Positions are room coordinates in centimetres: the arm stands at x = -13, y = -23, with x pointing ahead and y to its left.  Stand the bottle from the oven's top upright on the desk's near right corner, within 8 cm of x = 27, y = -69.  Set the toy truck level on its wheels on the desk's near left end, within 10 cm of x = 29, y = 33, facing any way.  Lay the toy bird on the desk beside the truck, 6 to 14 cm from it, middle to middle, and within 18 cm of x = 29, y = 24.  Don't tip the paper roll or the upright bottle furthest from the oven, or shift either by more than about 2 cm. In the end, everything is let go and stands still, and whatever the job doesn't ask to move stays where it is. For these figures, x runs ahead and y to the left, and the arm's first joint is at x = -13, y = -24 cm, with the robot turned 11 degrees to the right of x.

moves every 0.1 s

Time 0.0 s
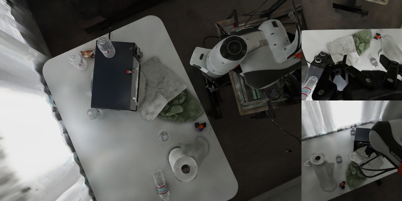C586 R549753291496600494541496409088e664688336

R486499505500501501482
R472498511500502502482
R465498513500503503485
R455497518500503503495
R450496520501503503500
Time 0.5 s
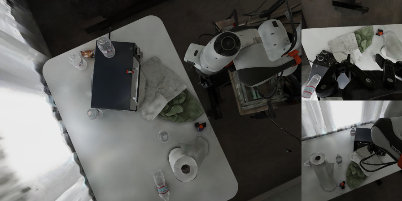C586 R542753294494600492538495407070e661686335

R446495521501502503500
R455495518501501502500
R455495518501501502500
R453494519501502503500
R448494521501503504500
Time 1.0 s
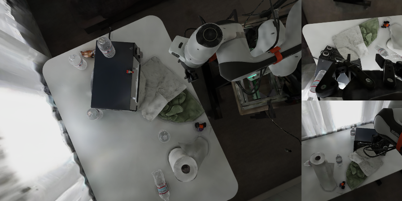C586 R529753299492599492534495406070e651683333

R457494518501502503500
R455495519501501503500
R453495520501501503500
R448495522501502504500
R456496519501501503500
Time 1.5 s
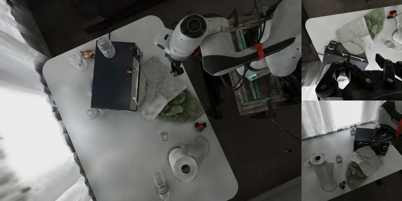C586 R513752305488599492529495404070e640681330

R455496519502501504500
R453496520502501504500
R449495522501502505500
R457495519501501504500
R455496520501501504500
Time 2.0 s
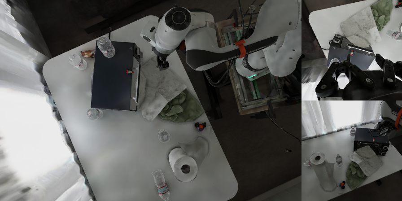C586 R500752312484598492526497403070e630681329

R453496520501501505500
R448495521501502505500
R457496517500501504500
R456496517500501504500
R453496517500501505500
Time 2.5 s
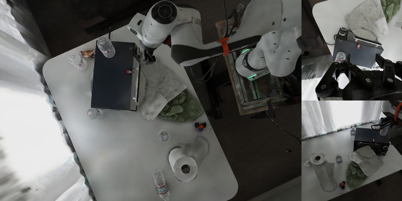C586 R486752318479598495522499402070e620682327

R448495519499502506500
R457495515499501505500
R455496516498501504500
R453496516498501505500
R448495518498501505500
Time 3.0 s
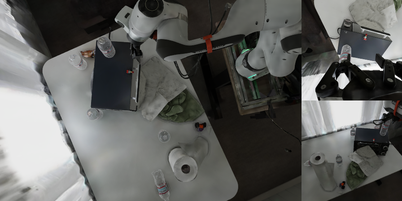C586 R473751324474597495518500402070e610685326

R456495515499501505500
R454496515499501505500
R455496514499501505500
R456495514498501505500
R459495514498500505500
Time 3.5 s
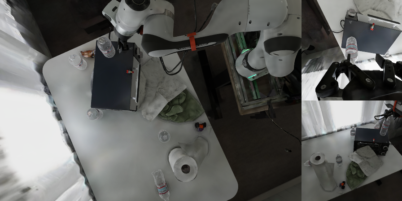C586 R460752329470595496515500401070e600689326

R466495512499500504500
R470495510499499504500
R474495507499499504500
R477495506499499504500
R479495506499499503500
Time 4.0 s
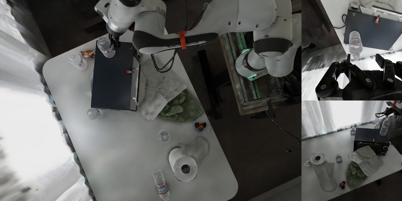C586 R452752332468595496513500401070e593692326

R481495506499499503500
R482495505499499503500
R483495505499499503500
R484495504499499503500
R487495504
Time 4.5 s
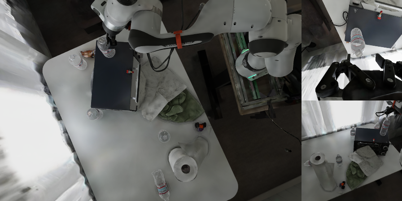C586 R449752334466594496513501401070e591694326

R489496503
R491496502
R492496502
R493495501
R493495501
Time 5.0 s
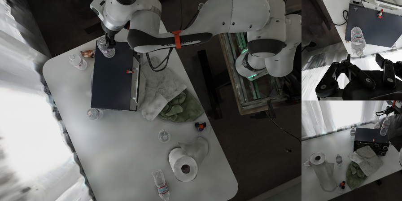C586 R447751334466594496513500401070e590694326

R494496502
R496498502
R497499501
hold
hold
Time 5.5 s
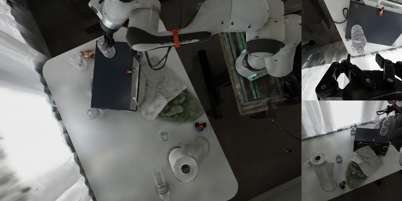C586 R446750335464593495514500401070e589695326

hold
hold
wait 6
R496514498500500500482
R491528496500500500482
R491528496500500500484
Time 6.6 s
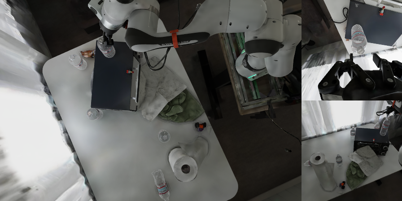C586 R445753334464593495514500401055e588696326

R489533496500500500495
R490532496
R493523497
R495518497
R497513497
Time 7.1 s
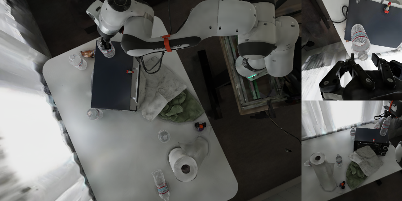C586 R441763334465593495513500401052e584699325

R499508497
R500505498
R501504498
R501503498
R501503498499500500460
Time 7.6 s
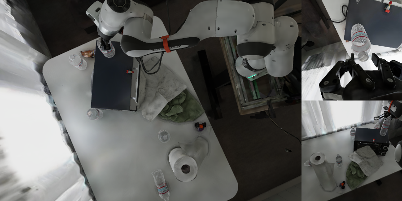C586 R440764334465593495513500401051e583699325

R501503498499500500460
R501503499499500500460
R501502499500500500460
R501501500500500500470
R502501500500500500473
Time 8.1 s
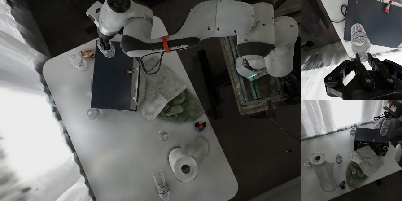C586 R440765333464593495513500401027e583699325

R502501500500500500473
R502501500500500500473
R502501500
R502501500
R502501500
R502501500
R502494500
R502487500
R502479500
R502471500
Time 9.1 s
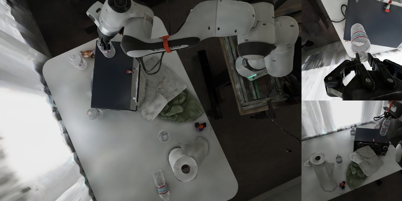C586 R440765333464593495513499401027e583699325

R502471500
R501472500
R500474501
R499477502
R499478502
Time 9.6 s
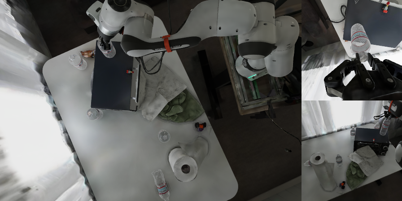C586 R441763333465593494514499401027e584699325

R499478502
R499480502
R499486502
R499493501
hold
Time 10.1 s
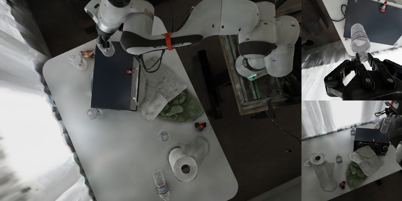C586 R441757333464593494514499401027e584699326

R500503501
R500504501
R499504501
R499503501
R499503500
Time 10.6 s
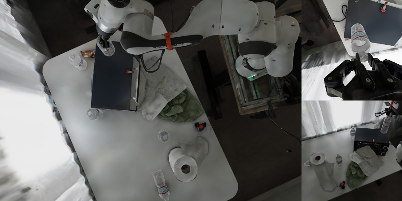C586 R441757333465593495514500401027e584699326

R499503500
R499502500
hold
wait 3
R506496513
R513494526
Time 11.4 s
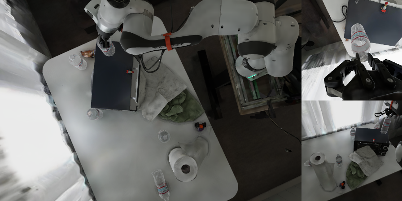C586 R441758334465594495513500401027e584699326

R514493526
R521493533502500501490
R526493535
R531494538503498501490
R526496528502498501490
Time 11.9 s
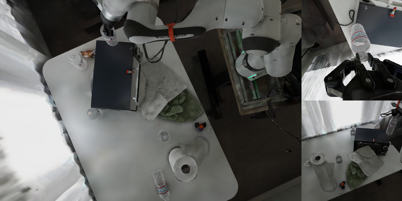C586 R446756347465594498509502400027e588696328

R528501528502498501490
R529506528502497502490
R532511532502497502490
R527509525502497502490
R529514524501498501490
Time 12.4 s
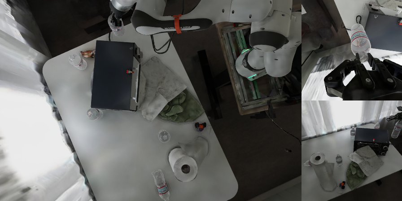C586 R454760358465594501508504400027e594692330

R529519521499498502490
R531524523498498502490
R526518517498498502490
R527520515497498502490
R527522512496499502490
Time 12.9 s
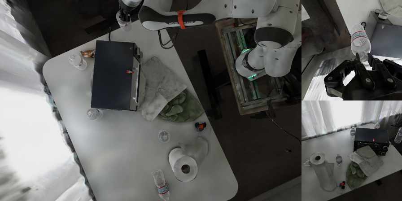C586 R461768366466594502507505400027e597690332

R529527513495499503490
R524520509495499503490
R525522511496499503490
R526523511496499503490
R529526512496500503490
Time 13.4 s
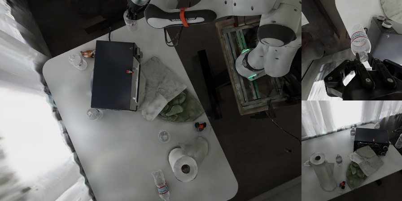C586 R469780372466594500504501400027e600689333

R524519509496499503490
R525520510497500503490
R526522510497500503490
R529526511497501503490
R524519508498500503490
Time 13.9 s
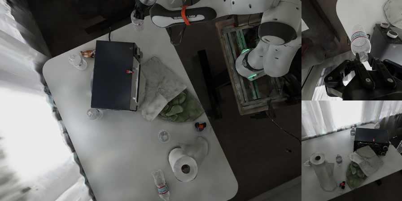C586 R477791377466594499502499400027e601689334

R525520509498500503490
R526522510498501503490
R529526512498501503490
R524519510499501503490
R525521511
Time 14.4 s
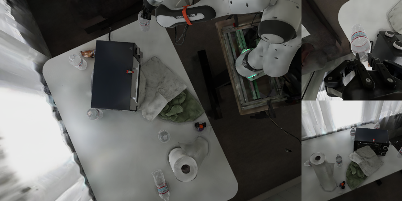C586 R485802381466594499499499400027e602689335

R523520510500501503490
R523521510500501503490
R519517509
R516515508500501502490
R513512508
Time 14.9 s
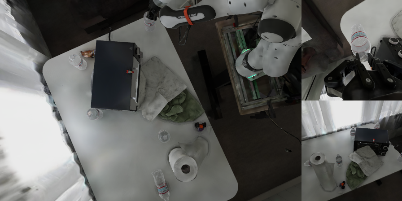C586 R492809384466594500496499400027e602689336

R510511507
R509510507
R507508506501500503490
R505507505
R504507504
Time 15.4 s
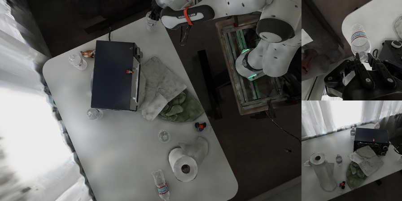C586 R495813386466594501495500400027e601689336

R503506503
R502506503
R501507503
R501505503
R500503503
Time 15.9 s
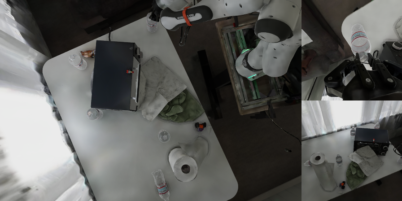C586 R495816386466594501495500400027e600690336

R501500503
R501500503
R501500503
R501500503
R501500503
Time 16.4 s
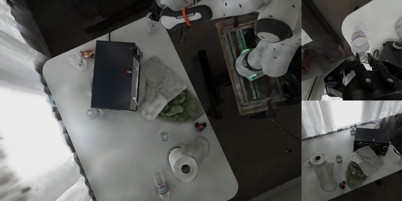C586 R495816386465594501496500400027e600690337

R501500502
hold
hold
hold
hold
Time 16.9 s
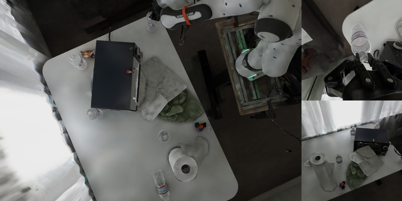C586 R495816386464593501496500400027e600690337

R501500500500500500527
R501500500500500500527
R501500500500500500527
R502501498499500499519
R502502498499500499510
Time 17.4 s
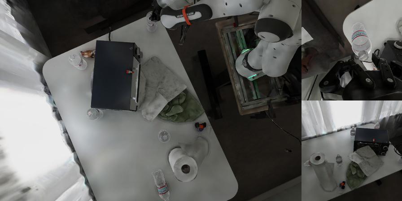C586 R495815387463593502496501400053e600690337

R502502498
R502502498
R502502498
R502502498
R502502498
R502502498
R501501499
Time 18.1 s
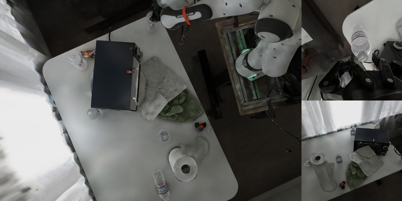C586 R495816386464593501496500400054e600690337

hold
R500489500
R500478500
R495473487499501498500
R491472474499501495500
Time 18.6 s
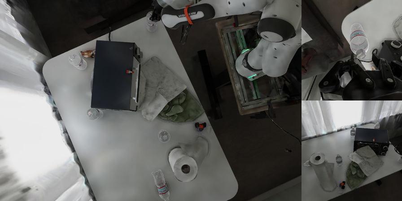C586 R495812385465594500496499400054e602689336

R489478472499501495500
R486484466499501494500
R486489464499502494500
R484490462499502493500
R487492472500502494500
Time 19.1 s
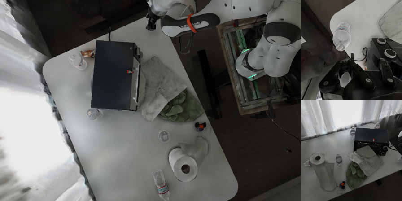C586 R491807370471596497497496400054e604687333

R485491471500502494500
R485491470500502494500
R482491464500502493500
R484493472501502495500
R482494471501502494500
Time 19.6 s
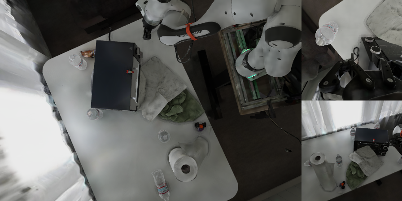C586 R487803356477597494496493400054e604687331

R481496470502502494500
R478496465502502493500
R480498473502502494500
R479498471503502494506
R479498470504503494506
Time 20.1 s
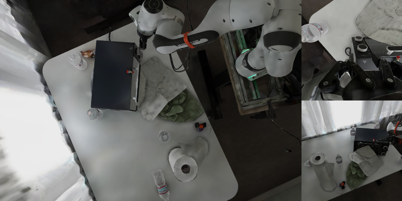C586 R483800343484598493495492400058e601688328

R477497465505503493505
R480499472505503495500
R479499470505503495500
R479499470505503495500
R477497465505503494500
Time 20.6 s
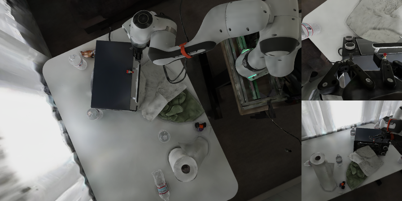C586 R479798331489599494493493400060e598690325

R479498473505503496500
R478499471505503496500
R479500473505503495500
R480500473505503495500
R479500475505503496500
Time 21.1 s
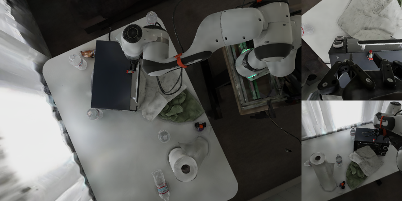C586 R476796318495600495492495400060e593693322

R481501482505503497500
R483502486505503497500
R485503490504503498500
R486503491504503498500
R487503492504502498500
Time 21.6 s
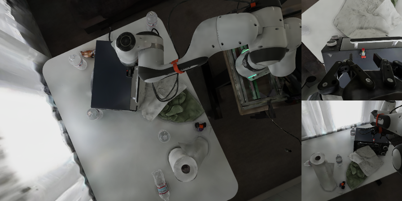C586 R473795311498600496490496401060e589695319

R487503492504502498500
R487503492504502498500
R488503492504502499500
R489504494504502499500
R490504496504502499500
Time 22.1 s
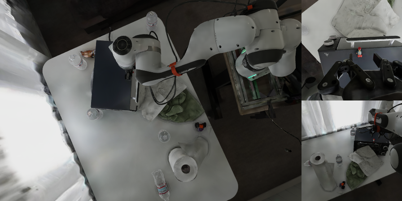C586 R471794307500600496490496401060e587697318

R491505499504502499500
R491505500504502500500
R492505501504502500500
R492505501504502500500
R493504501504502500500
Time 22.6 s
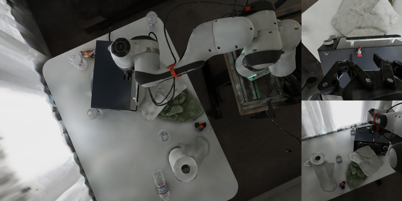C586 R470795307500600498489498401060e586698318

R495503501
R497501501
hold
R500499502
R501499502
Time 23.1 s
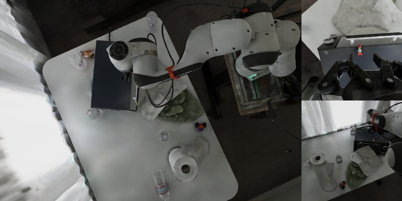C586 R469796307500600500488500401060e584699317

R501499501
hold
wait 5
R502515500499497500490
R502530500499494500490
R501539500499494500492
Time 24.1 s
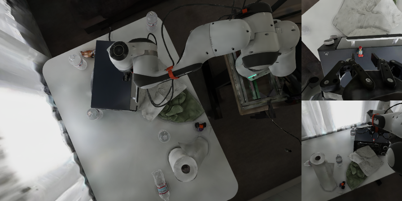C586 R469797308501600501488501401050e584699317

R498543500499495501500
R496535499499496502500
R496526498498497503500
R496515498498497503500
R496508497498497503500
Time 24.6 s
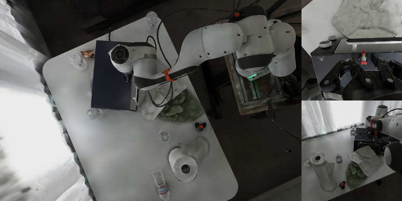C586 R470808308502600502491502400050e581702316

R496504497498498503500
R496504497498498503500
R497504497498498503460
R497504497498498502460
R498504497498498502460
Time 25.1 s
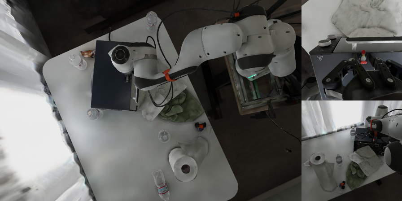C586 R469809308501600502492502400033e581702316

R499503498498499501463
R500502499498499501472
R500500500498500500482
R501500499498500500483
R502500499499501500483
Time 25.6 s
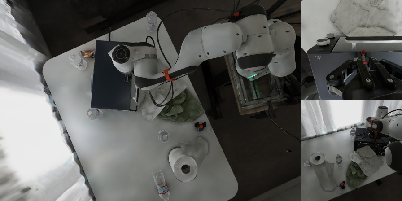C586 R469810308500600500493500400017e581702316

R502500499499500500483
hold
hold
hold
hold
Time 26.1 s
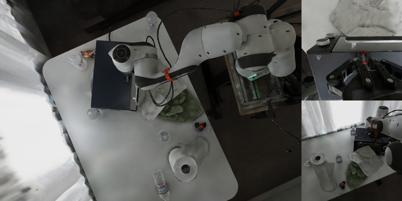C586 R469810307499600499493499400017e581702317

R502492500
R501484500
R501475500
R501467501
R502471501
R502478501
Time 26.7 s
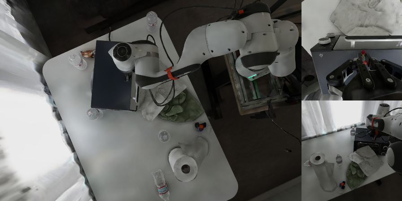C586 R469804307498600499493498400017e583700317

R501486502
R500492502
R499495502
R498497502
R497498502
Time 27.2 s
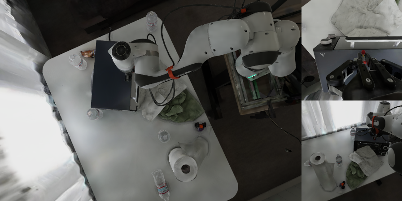C586 R470801307500600498493498400017e584699317

R497500502
R497502503
R498503503
R498503503
R498503502
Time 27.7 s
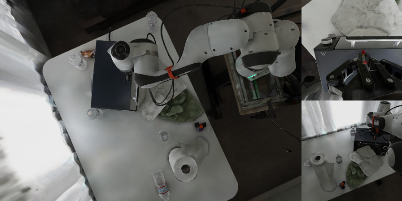C586 R469801307500600499493499400017e584699317

R498501501
hold
hold
hold
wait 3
R512501490501503500490
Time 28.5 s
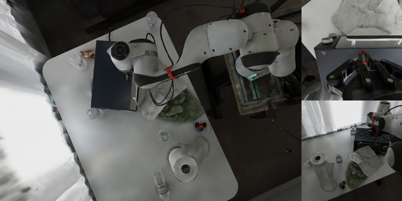C586 R469801308500600499493499400017e584699317

R524502480501506499490
R527503479501507499490
R535504474500508500490
R539503473500509500490
R543504471500509501490
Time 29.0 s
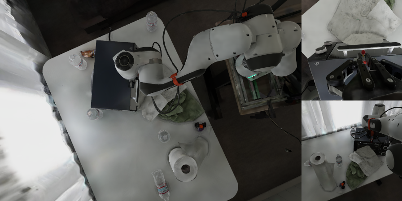C586 R476803299503600501486501401017e587698315

R537502477500508501490
R538503476500508502490
R539505475500508502490
R542507471501509502490
R536505476500507502490
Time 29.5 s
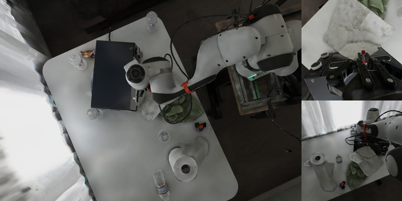C586 R488806289504600502478503402017e592694313

R537506475500508502490
R538506475500508502490
R541507473501509502490
R535505478500507503490
R537506477500507503490
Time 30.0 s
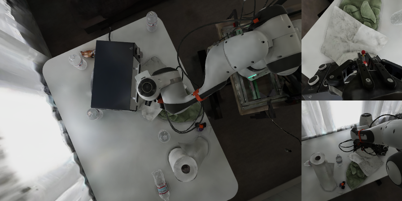C586 R498809279505600504470505405017e597692311

R539506477500508503490
R542508475500509503490
R536505480500507503490
R537506479500507503490
R539506479500508503490
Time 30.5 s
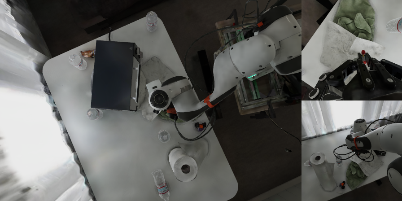C586 R510813270505600505463507407017e602690310

R542508476500509503490
R536506480500507503490
R537506480500507503490
R539506480500508503490
R542508478500509503490
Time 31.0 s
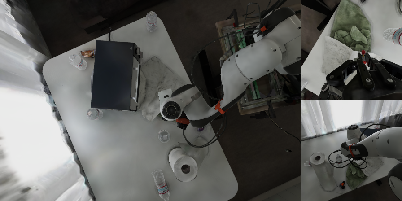C586 R521817261505600507456508411017e605688309

R536506482499507503490
R537506481499507504490
R538507481499508504490
R542508479500509504490
R536506484499507504490
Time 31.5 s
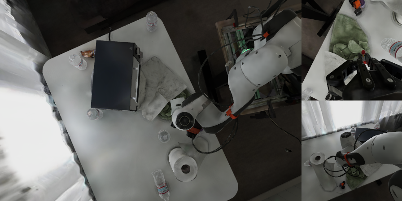C586 R533821252503600508449509415017e608688308

R537507483499507504490
R537508482499508504490
R541509480499509504490
R535507484499507504490
R535508483499507504490
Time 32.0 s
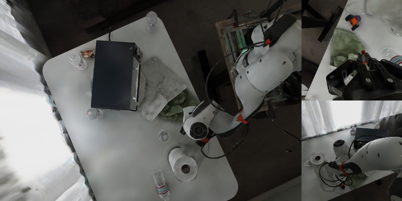C586 R545824244502600509442509419017e611687305

R536509482498508504490
R539511479498509504490
R533509483498507503490
R533512482498507503490
R533514480498508503490
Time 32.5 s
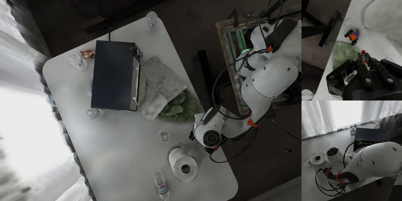C586 R557828236500600509436507423017e613687303

R535518476498509503490
R530516480498507502490
R530518479498507502490
R530520477497508502490
R532522474497509502490
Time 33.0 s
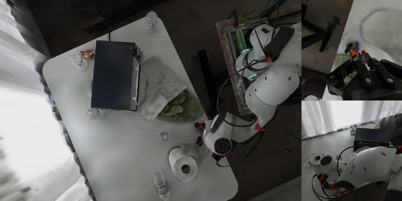C586 R568833228498600509430505429017e613689299

R527519478497508502490
R527520476497508502490
R526520473497508501490
R528522468497509501490
R523519473497508501490
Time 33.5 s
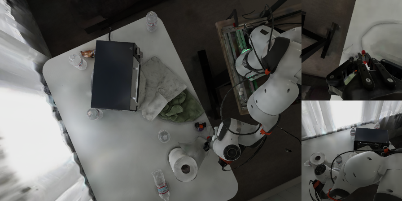C586 R578839219497600507424503435017e612692292

R522521471497508501490
R522523469496508500490
R524526465496509500490
R520522471496508500490
R520524469497508500490
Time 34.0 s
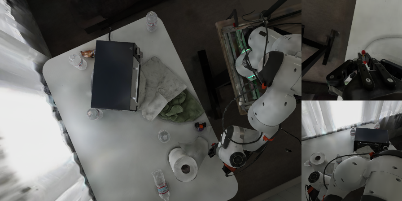C586 R586847209498600505419501441017e611697283

R518524469496508500490
R517524468496509500490
R513521473496508500490
R510519476497507500490
R508517479497506499490
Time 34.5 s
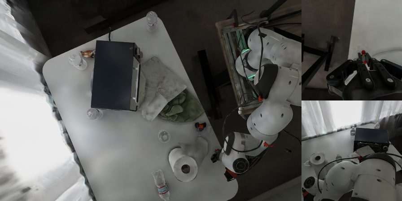C586 R592854200499600503415501447017e611703276

R506514481497506499490
R506512483497506499490
R506510486497506499490
R506510489497505499490
R505510491497505500490
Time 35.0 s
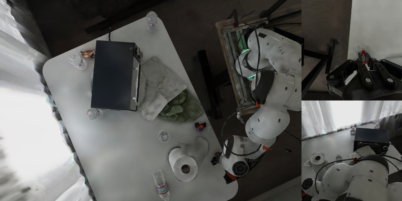C586 R593857196499600502414501449017e610706272

R504509493497504500490
R504509494498504500490
R503510496498503499490
R503507496498503499490
R502505497497503499490
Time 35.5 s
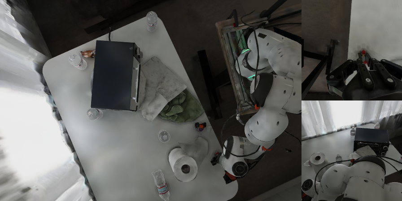C586 R594860195499600502413500450017e610708270

R502503497497503500490
R502501497497503500490
R502501498498503500490
R503500498498503499490
R503501499498503499490
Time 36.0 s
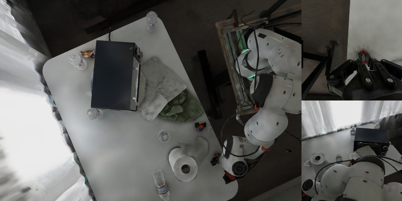C586 R594861194499600501413500451017e610709269

R503501500
R503500502
R502500503
R502500503
R502500503
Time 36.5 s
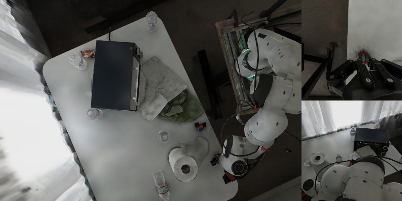C586 R594861193500600500412499453017e610709269

R502500503
R502500503
R502500503
R502500503
R501500503
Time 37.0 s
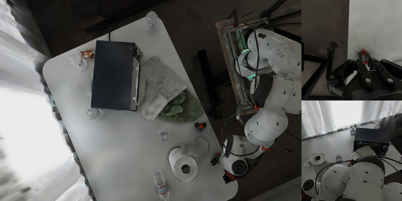C586 R594861194500600499412499453017e610709269

R500500502
hold
hold
hold
R499500501501499500527
R499500501501499500527
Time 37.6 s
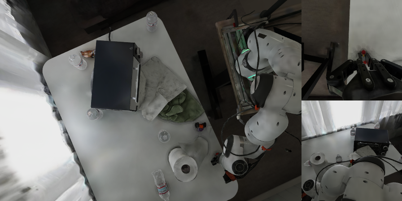C586 R595861194500600500412500453021e611709269

R499500501501499500527
R498498498500499500519
R498497497500499500510
R497497496
R497497496
R497497496
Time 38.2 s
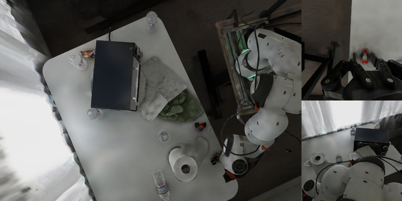C586 R595861195500600500412500453044e611709269

R498497496
R498498497
R499499499
hold
R500489501
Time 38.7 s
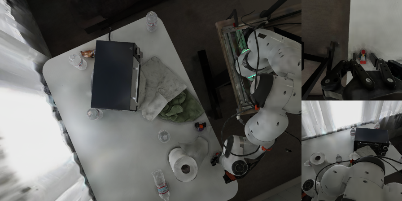C586 R594861194500600500412500452044e611708270

R500477501
R496466518501505500500
R492459535503509500500
R489461548504512500500
R487465554504513501500
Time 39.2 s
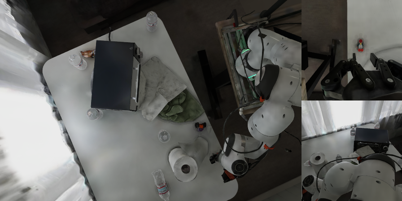C586 R591851200500600503409501458044e612702277

R487469554504514502500
R492477543503512501500
R489480540502512501532
R485483539502513501532
R479483542502515502530
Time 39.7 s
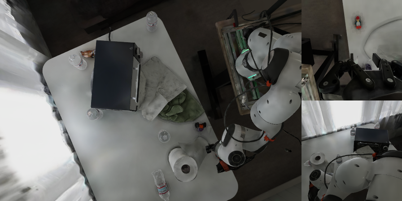C586 R584843215500600508405502469060e614694287

R482486536502513502520
R481485536502513502511
R483486534502512502500
R483487533501512502500
R484488530501511502500
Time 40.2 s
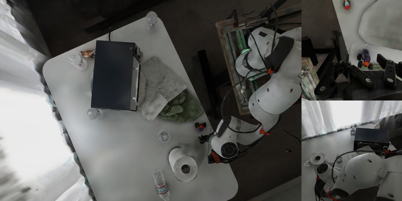C586 R576839226500599511402502481076e615691293

R488490525501509502500
R491491521501508502500
R494493517500507502500
R495494515500506502500
R495495514500506502500
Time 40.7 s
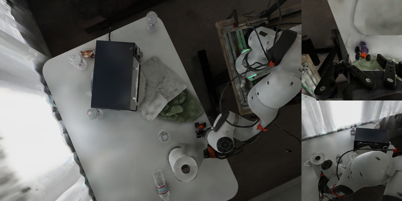C586 R572837232500599512401502487076e615689297

R495495513501506502500
R495495512501506502500
R495495512501505502500
R495495511500505502500
R497496509500504502500
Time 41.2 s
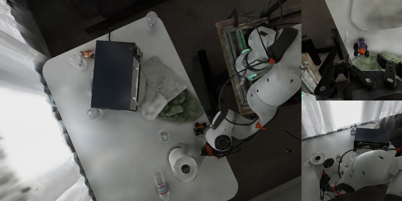C586 R570836235501599513400502491076e615688298

R498497507500503502500e507497504
R500497505500503502500
R502498503500502502500
R504498502
R504498502
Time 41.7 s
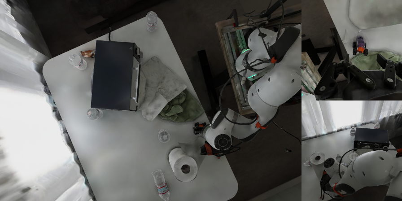C586 R569836236500599514400501491076e616688298

R503498502
R502498501
hold
hold
R499501499
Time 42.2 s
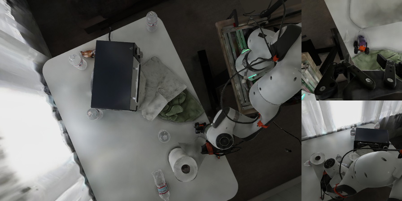C586 R570835237499599514400500493076e617687300

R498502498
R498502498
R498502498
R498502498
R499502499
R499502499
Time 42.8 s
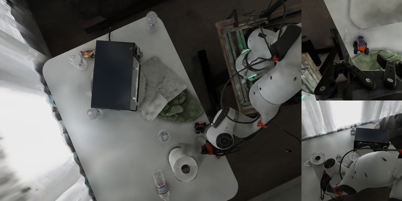C586 R570835237499599513400500494076e617688299

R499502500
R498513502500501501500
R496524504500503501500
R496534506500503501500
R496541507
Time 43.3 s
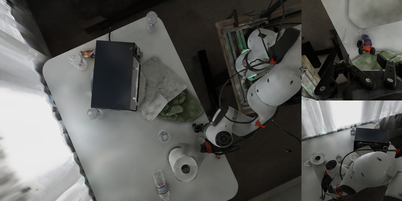C586 R570840238498599512400499495076e615689297

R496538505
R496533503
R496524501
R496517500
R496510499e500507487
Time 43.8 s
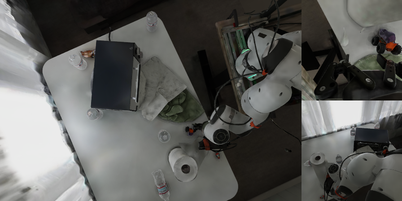C586 R570849240498599512400499496076e612693290

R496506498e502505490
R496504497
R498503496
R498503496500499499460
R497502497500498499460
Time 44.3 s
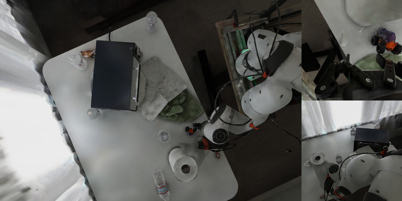C586 R569851240498599512400498498069e613693288

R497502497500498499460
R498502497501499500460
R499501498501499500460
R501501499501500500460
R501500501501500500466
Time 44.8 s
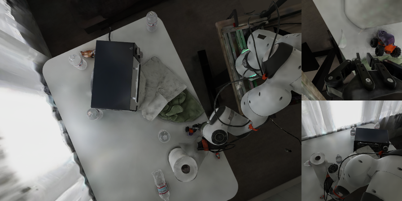C586 R568851239498599512400498496020e613694287

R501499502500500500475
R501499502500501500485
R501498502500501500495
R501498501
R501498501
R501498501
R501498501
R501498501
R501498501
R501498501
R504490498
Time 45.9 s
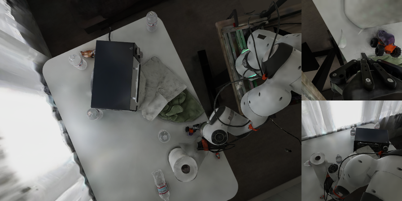C586 R568851239498599513400498496000e613694287

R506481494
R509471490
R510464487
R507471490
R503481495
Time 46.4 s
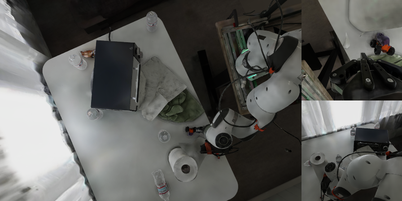C586 R571843235499599512400499497000e616691292

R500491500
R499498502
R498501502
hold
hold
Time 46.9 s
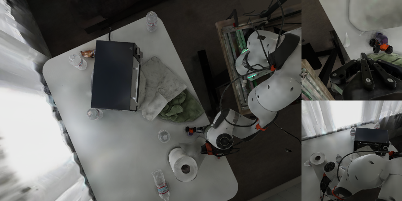C586 R571841235498599512400499497000e616690294

hold
hold
R494494499498500500540
R488488498497501500540
R481483497494502500540
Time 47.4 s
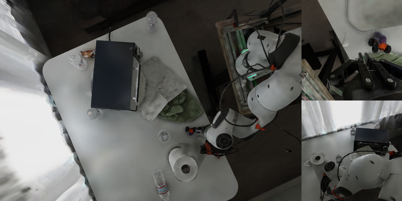C586 R570840235498599512400498498016e616690294

R477479495492503500540
R474481495491503500540
R473484495489503500540
R473495493488503500538
R473504492488503500528
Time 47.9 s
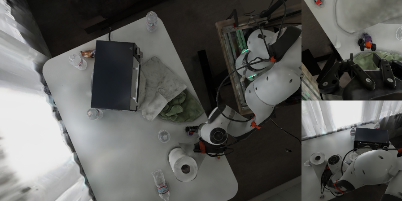C586 R561835234497600504400497504062e615689297

R478515493490502500519
R482524494492501500510
R487532493494500500500
R490536493495500500500
R492536492496499500500
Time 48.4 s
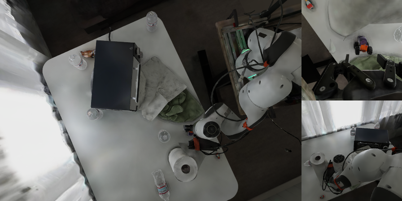C586 R557841234497600498400497507077e612691294

R492535492497499501500
R491528491497499501500
R492523492497499501500
R492515492497499500500
R492510493497499500500
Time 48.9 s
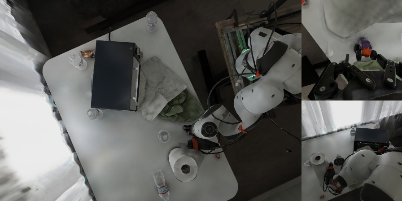C586 R556849234497600498400497507077e608695288

R492507493497499500500
R492506494497499501500
R493506494497499500460
R494506495497499500460
R494505495497499500460
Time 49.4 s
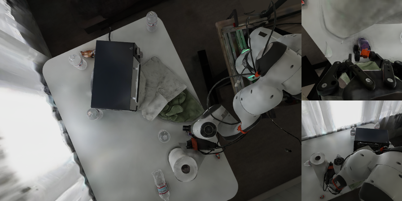C586 R556850233497600498400497507059e608696287

R494505495497499500460
R495505495497499500460
R495505495497499501460
R496505497498499501460
R498505499
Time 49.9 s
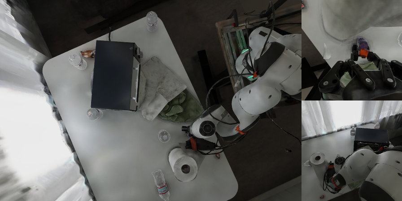C586 R554850232497600495400497506054e607696287

R500505501
R501505501
R501505501
R504496504
R508487506
R511477509
R515467512
R515467512
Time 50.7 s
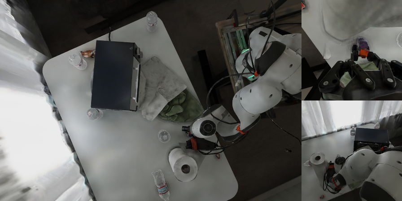C586 R554848232496600494400496505054e608695288

R514470512
R513477511
R511482511
R510485510502502499490
R510486509502502499490
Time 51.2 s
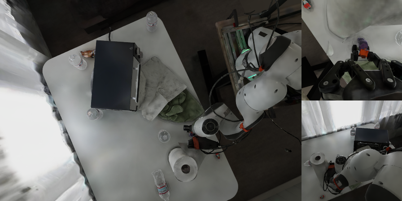C586 R556845234496600494400497505054e610693292

R508486507
R505488503
R503491501
R500496500
hold
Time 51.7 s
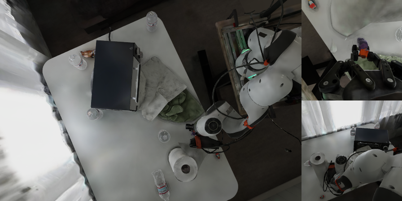C586 R558841235497600494400497506054e612690295

R498502499
R498503499
R498503498
R498503498
R498503498
R498503498
R498503498
R498503498
R498502498
R498501498
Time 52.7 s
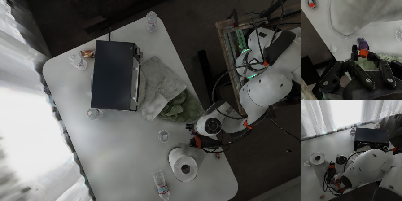C586 R558841235497600495400497507054e612690295

R498501498
R499500498
hold
hold
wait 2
R513494494497497498490
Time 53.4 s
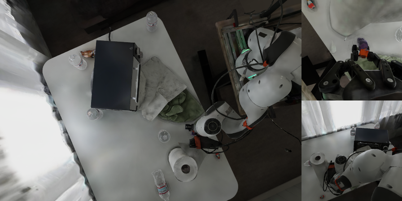C586 R558842235497600495400497506054e612691295

R526488489495495497490
R529487489494494496490
R534483485490492494490
R537481484488490493490
R537480484487489492490
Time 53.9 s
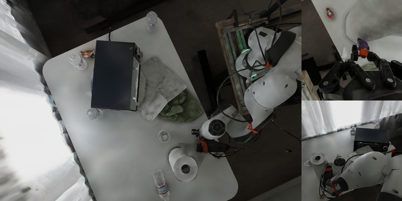C586 R568839227504599487400503499054e614690296

R536482480486489493490
R535485476485489494490
R535487472484489494490
R531492468484489496490
R526495464484490497490
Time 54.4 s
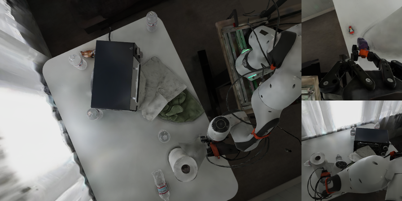C586 R582836215515594470402510485054e616689296

R523499460484491498490
R514503468488493499490
R511509466489493500490
R510513464488493500490
R512515458487493500490
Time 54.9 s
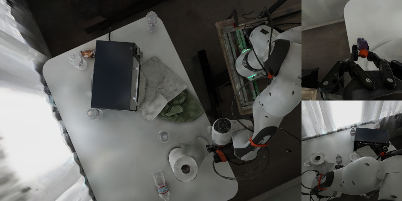C586 R591836202521588458404510474054e614692292

R508514465489495500490
R507516463489495500490
R507518461488494500490
R508519456486493500490
R505517464489495501490
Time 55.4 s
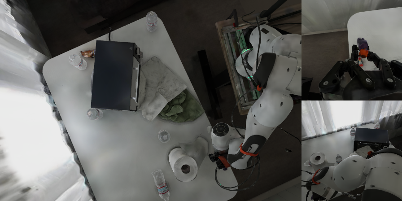C586 R596841189525582448407506465054e608698284

R505519462488495500490
R506520460487494500490
R507521457486493500490
R506522458485493499490
R505521461486494499490
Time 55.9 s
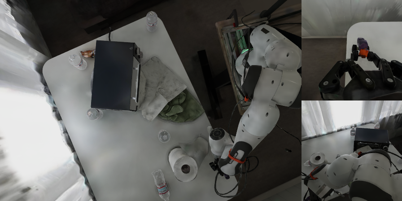C586 R599847176530574440410501456054e601708276

R502517471489496499490
R499515480492498500490
R498513488494499500490
R497511496495500500490
R495509501496501500490
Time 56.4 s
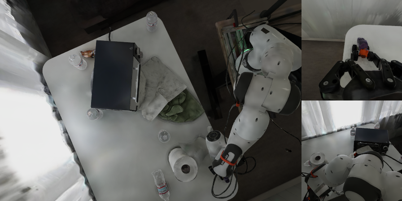C586 R600853171532570436411498454054e597715271

R495506503497501500490
R494508506
R495510508
R496512509
R496512510
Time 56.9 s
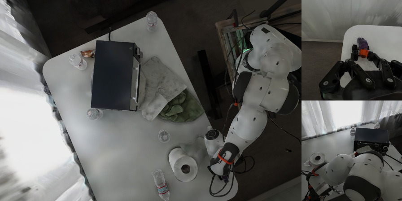C586 R598853171532569435411497454054e596715272

R497515511
R497517512
R498517511
R498516511
R499515510
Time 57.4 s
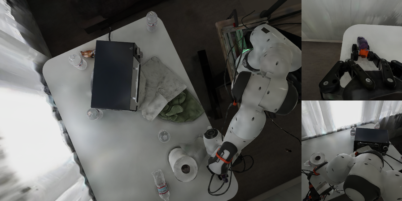C586 R598854171532568434411497454054e596716272

R500515510
R500515510
R500514510
R500513509
R501510507
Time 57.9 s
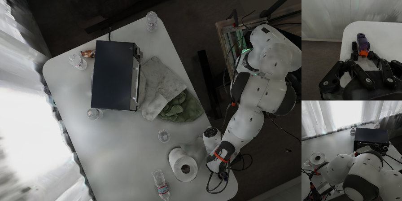C586 R597857173532568434411497454054e595717271

R501504504
R501498500
R500495498
R500494498
R500494498
R500494498
R500494498
R500494498
R500494498
R500494498
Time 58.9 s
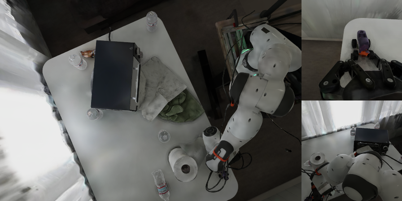C586 R597859174532569435411498454054e595718271

R500494498499500500524
R501495499500500500524
R501497499500500500524
R502499501500500499517
R502500502500500499509
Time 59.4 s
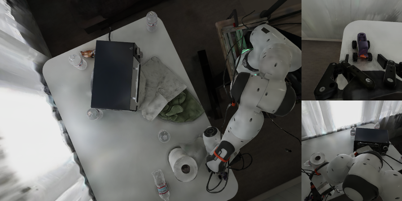C586 R597857173532568434411497454078e595717271

R501501502
hold
hold
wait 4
R497490504
R495480508
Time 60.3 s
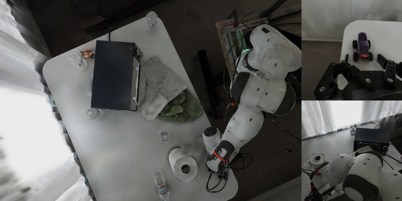C586 R597857174532568434411497454078e595716272

R493464514
R492451519
R494450520
R497453520
R501469515
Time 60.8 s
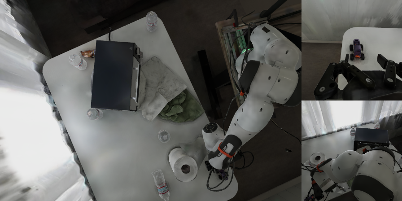C586 R593842178531567433410497456078e599706279

R504483511
R505494507
R505500504
R503502502
R502501500
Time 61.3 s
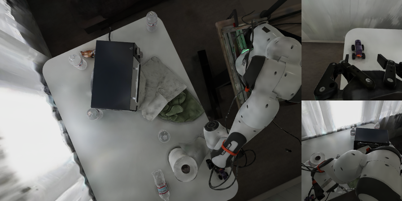C586 R594840180531568434411497455078e601702282

hold
hold
hold
hold
hold
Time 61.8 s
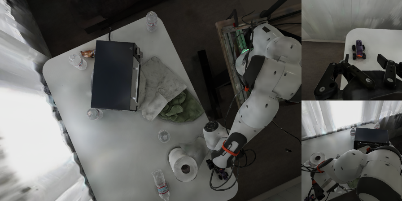C586 R594839180532568434411498454078e601702282

hold
hold
hold
hold
hold
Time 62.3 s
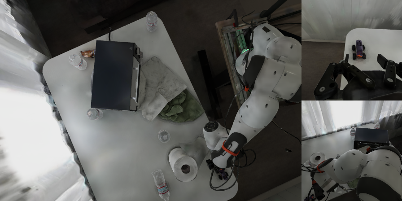C586 R594839180532568434411498454078e601702282

hold
hold
hold
hold
hold
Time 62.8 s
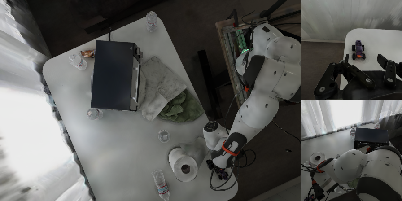C586 R594839180532568434411497454078e601702282

done
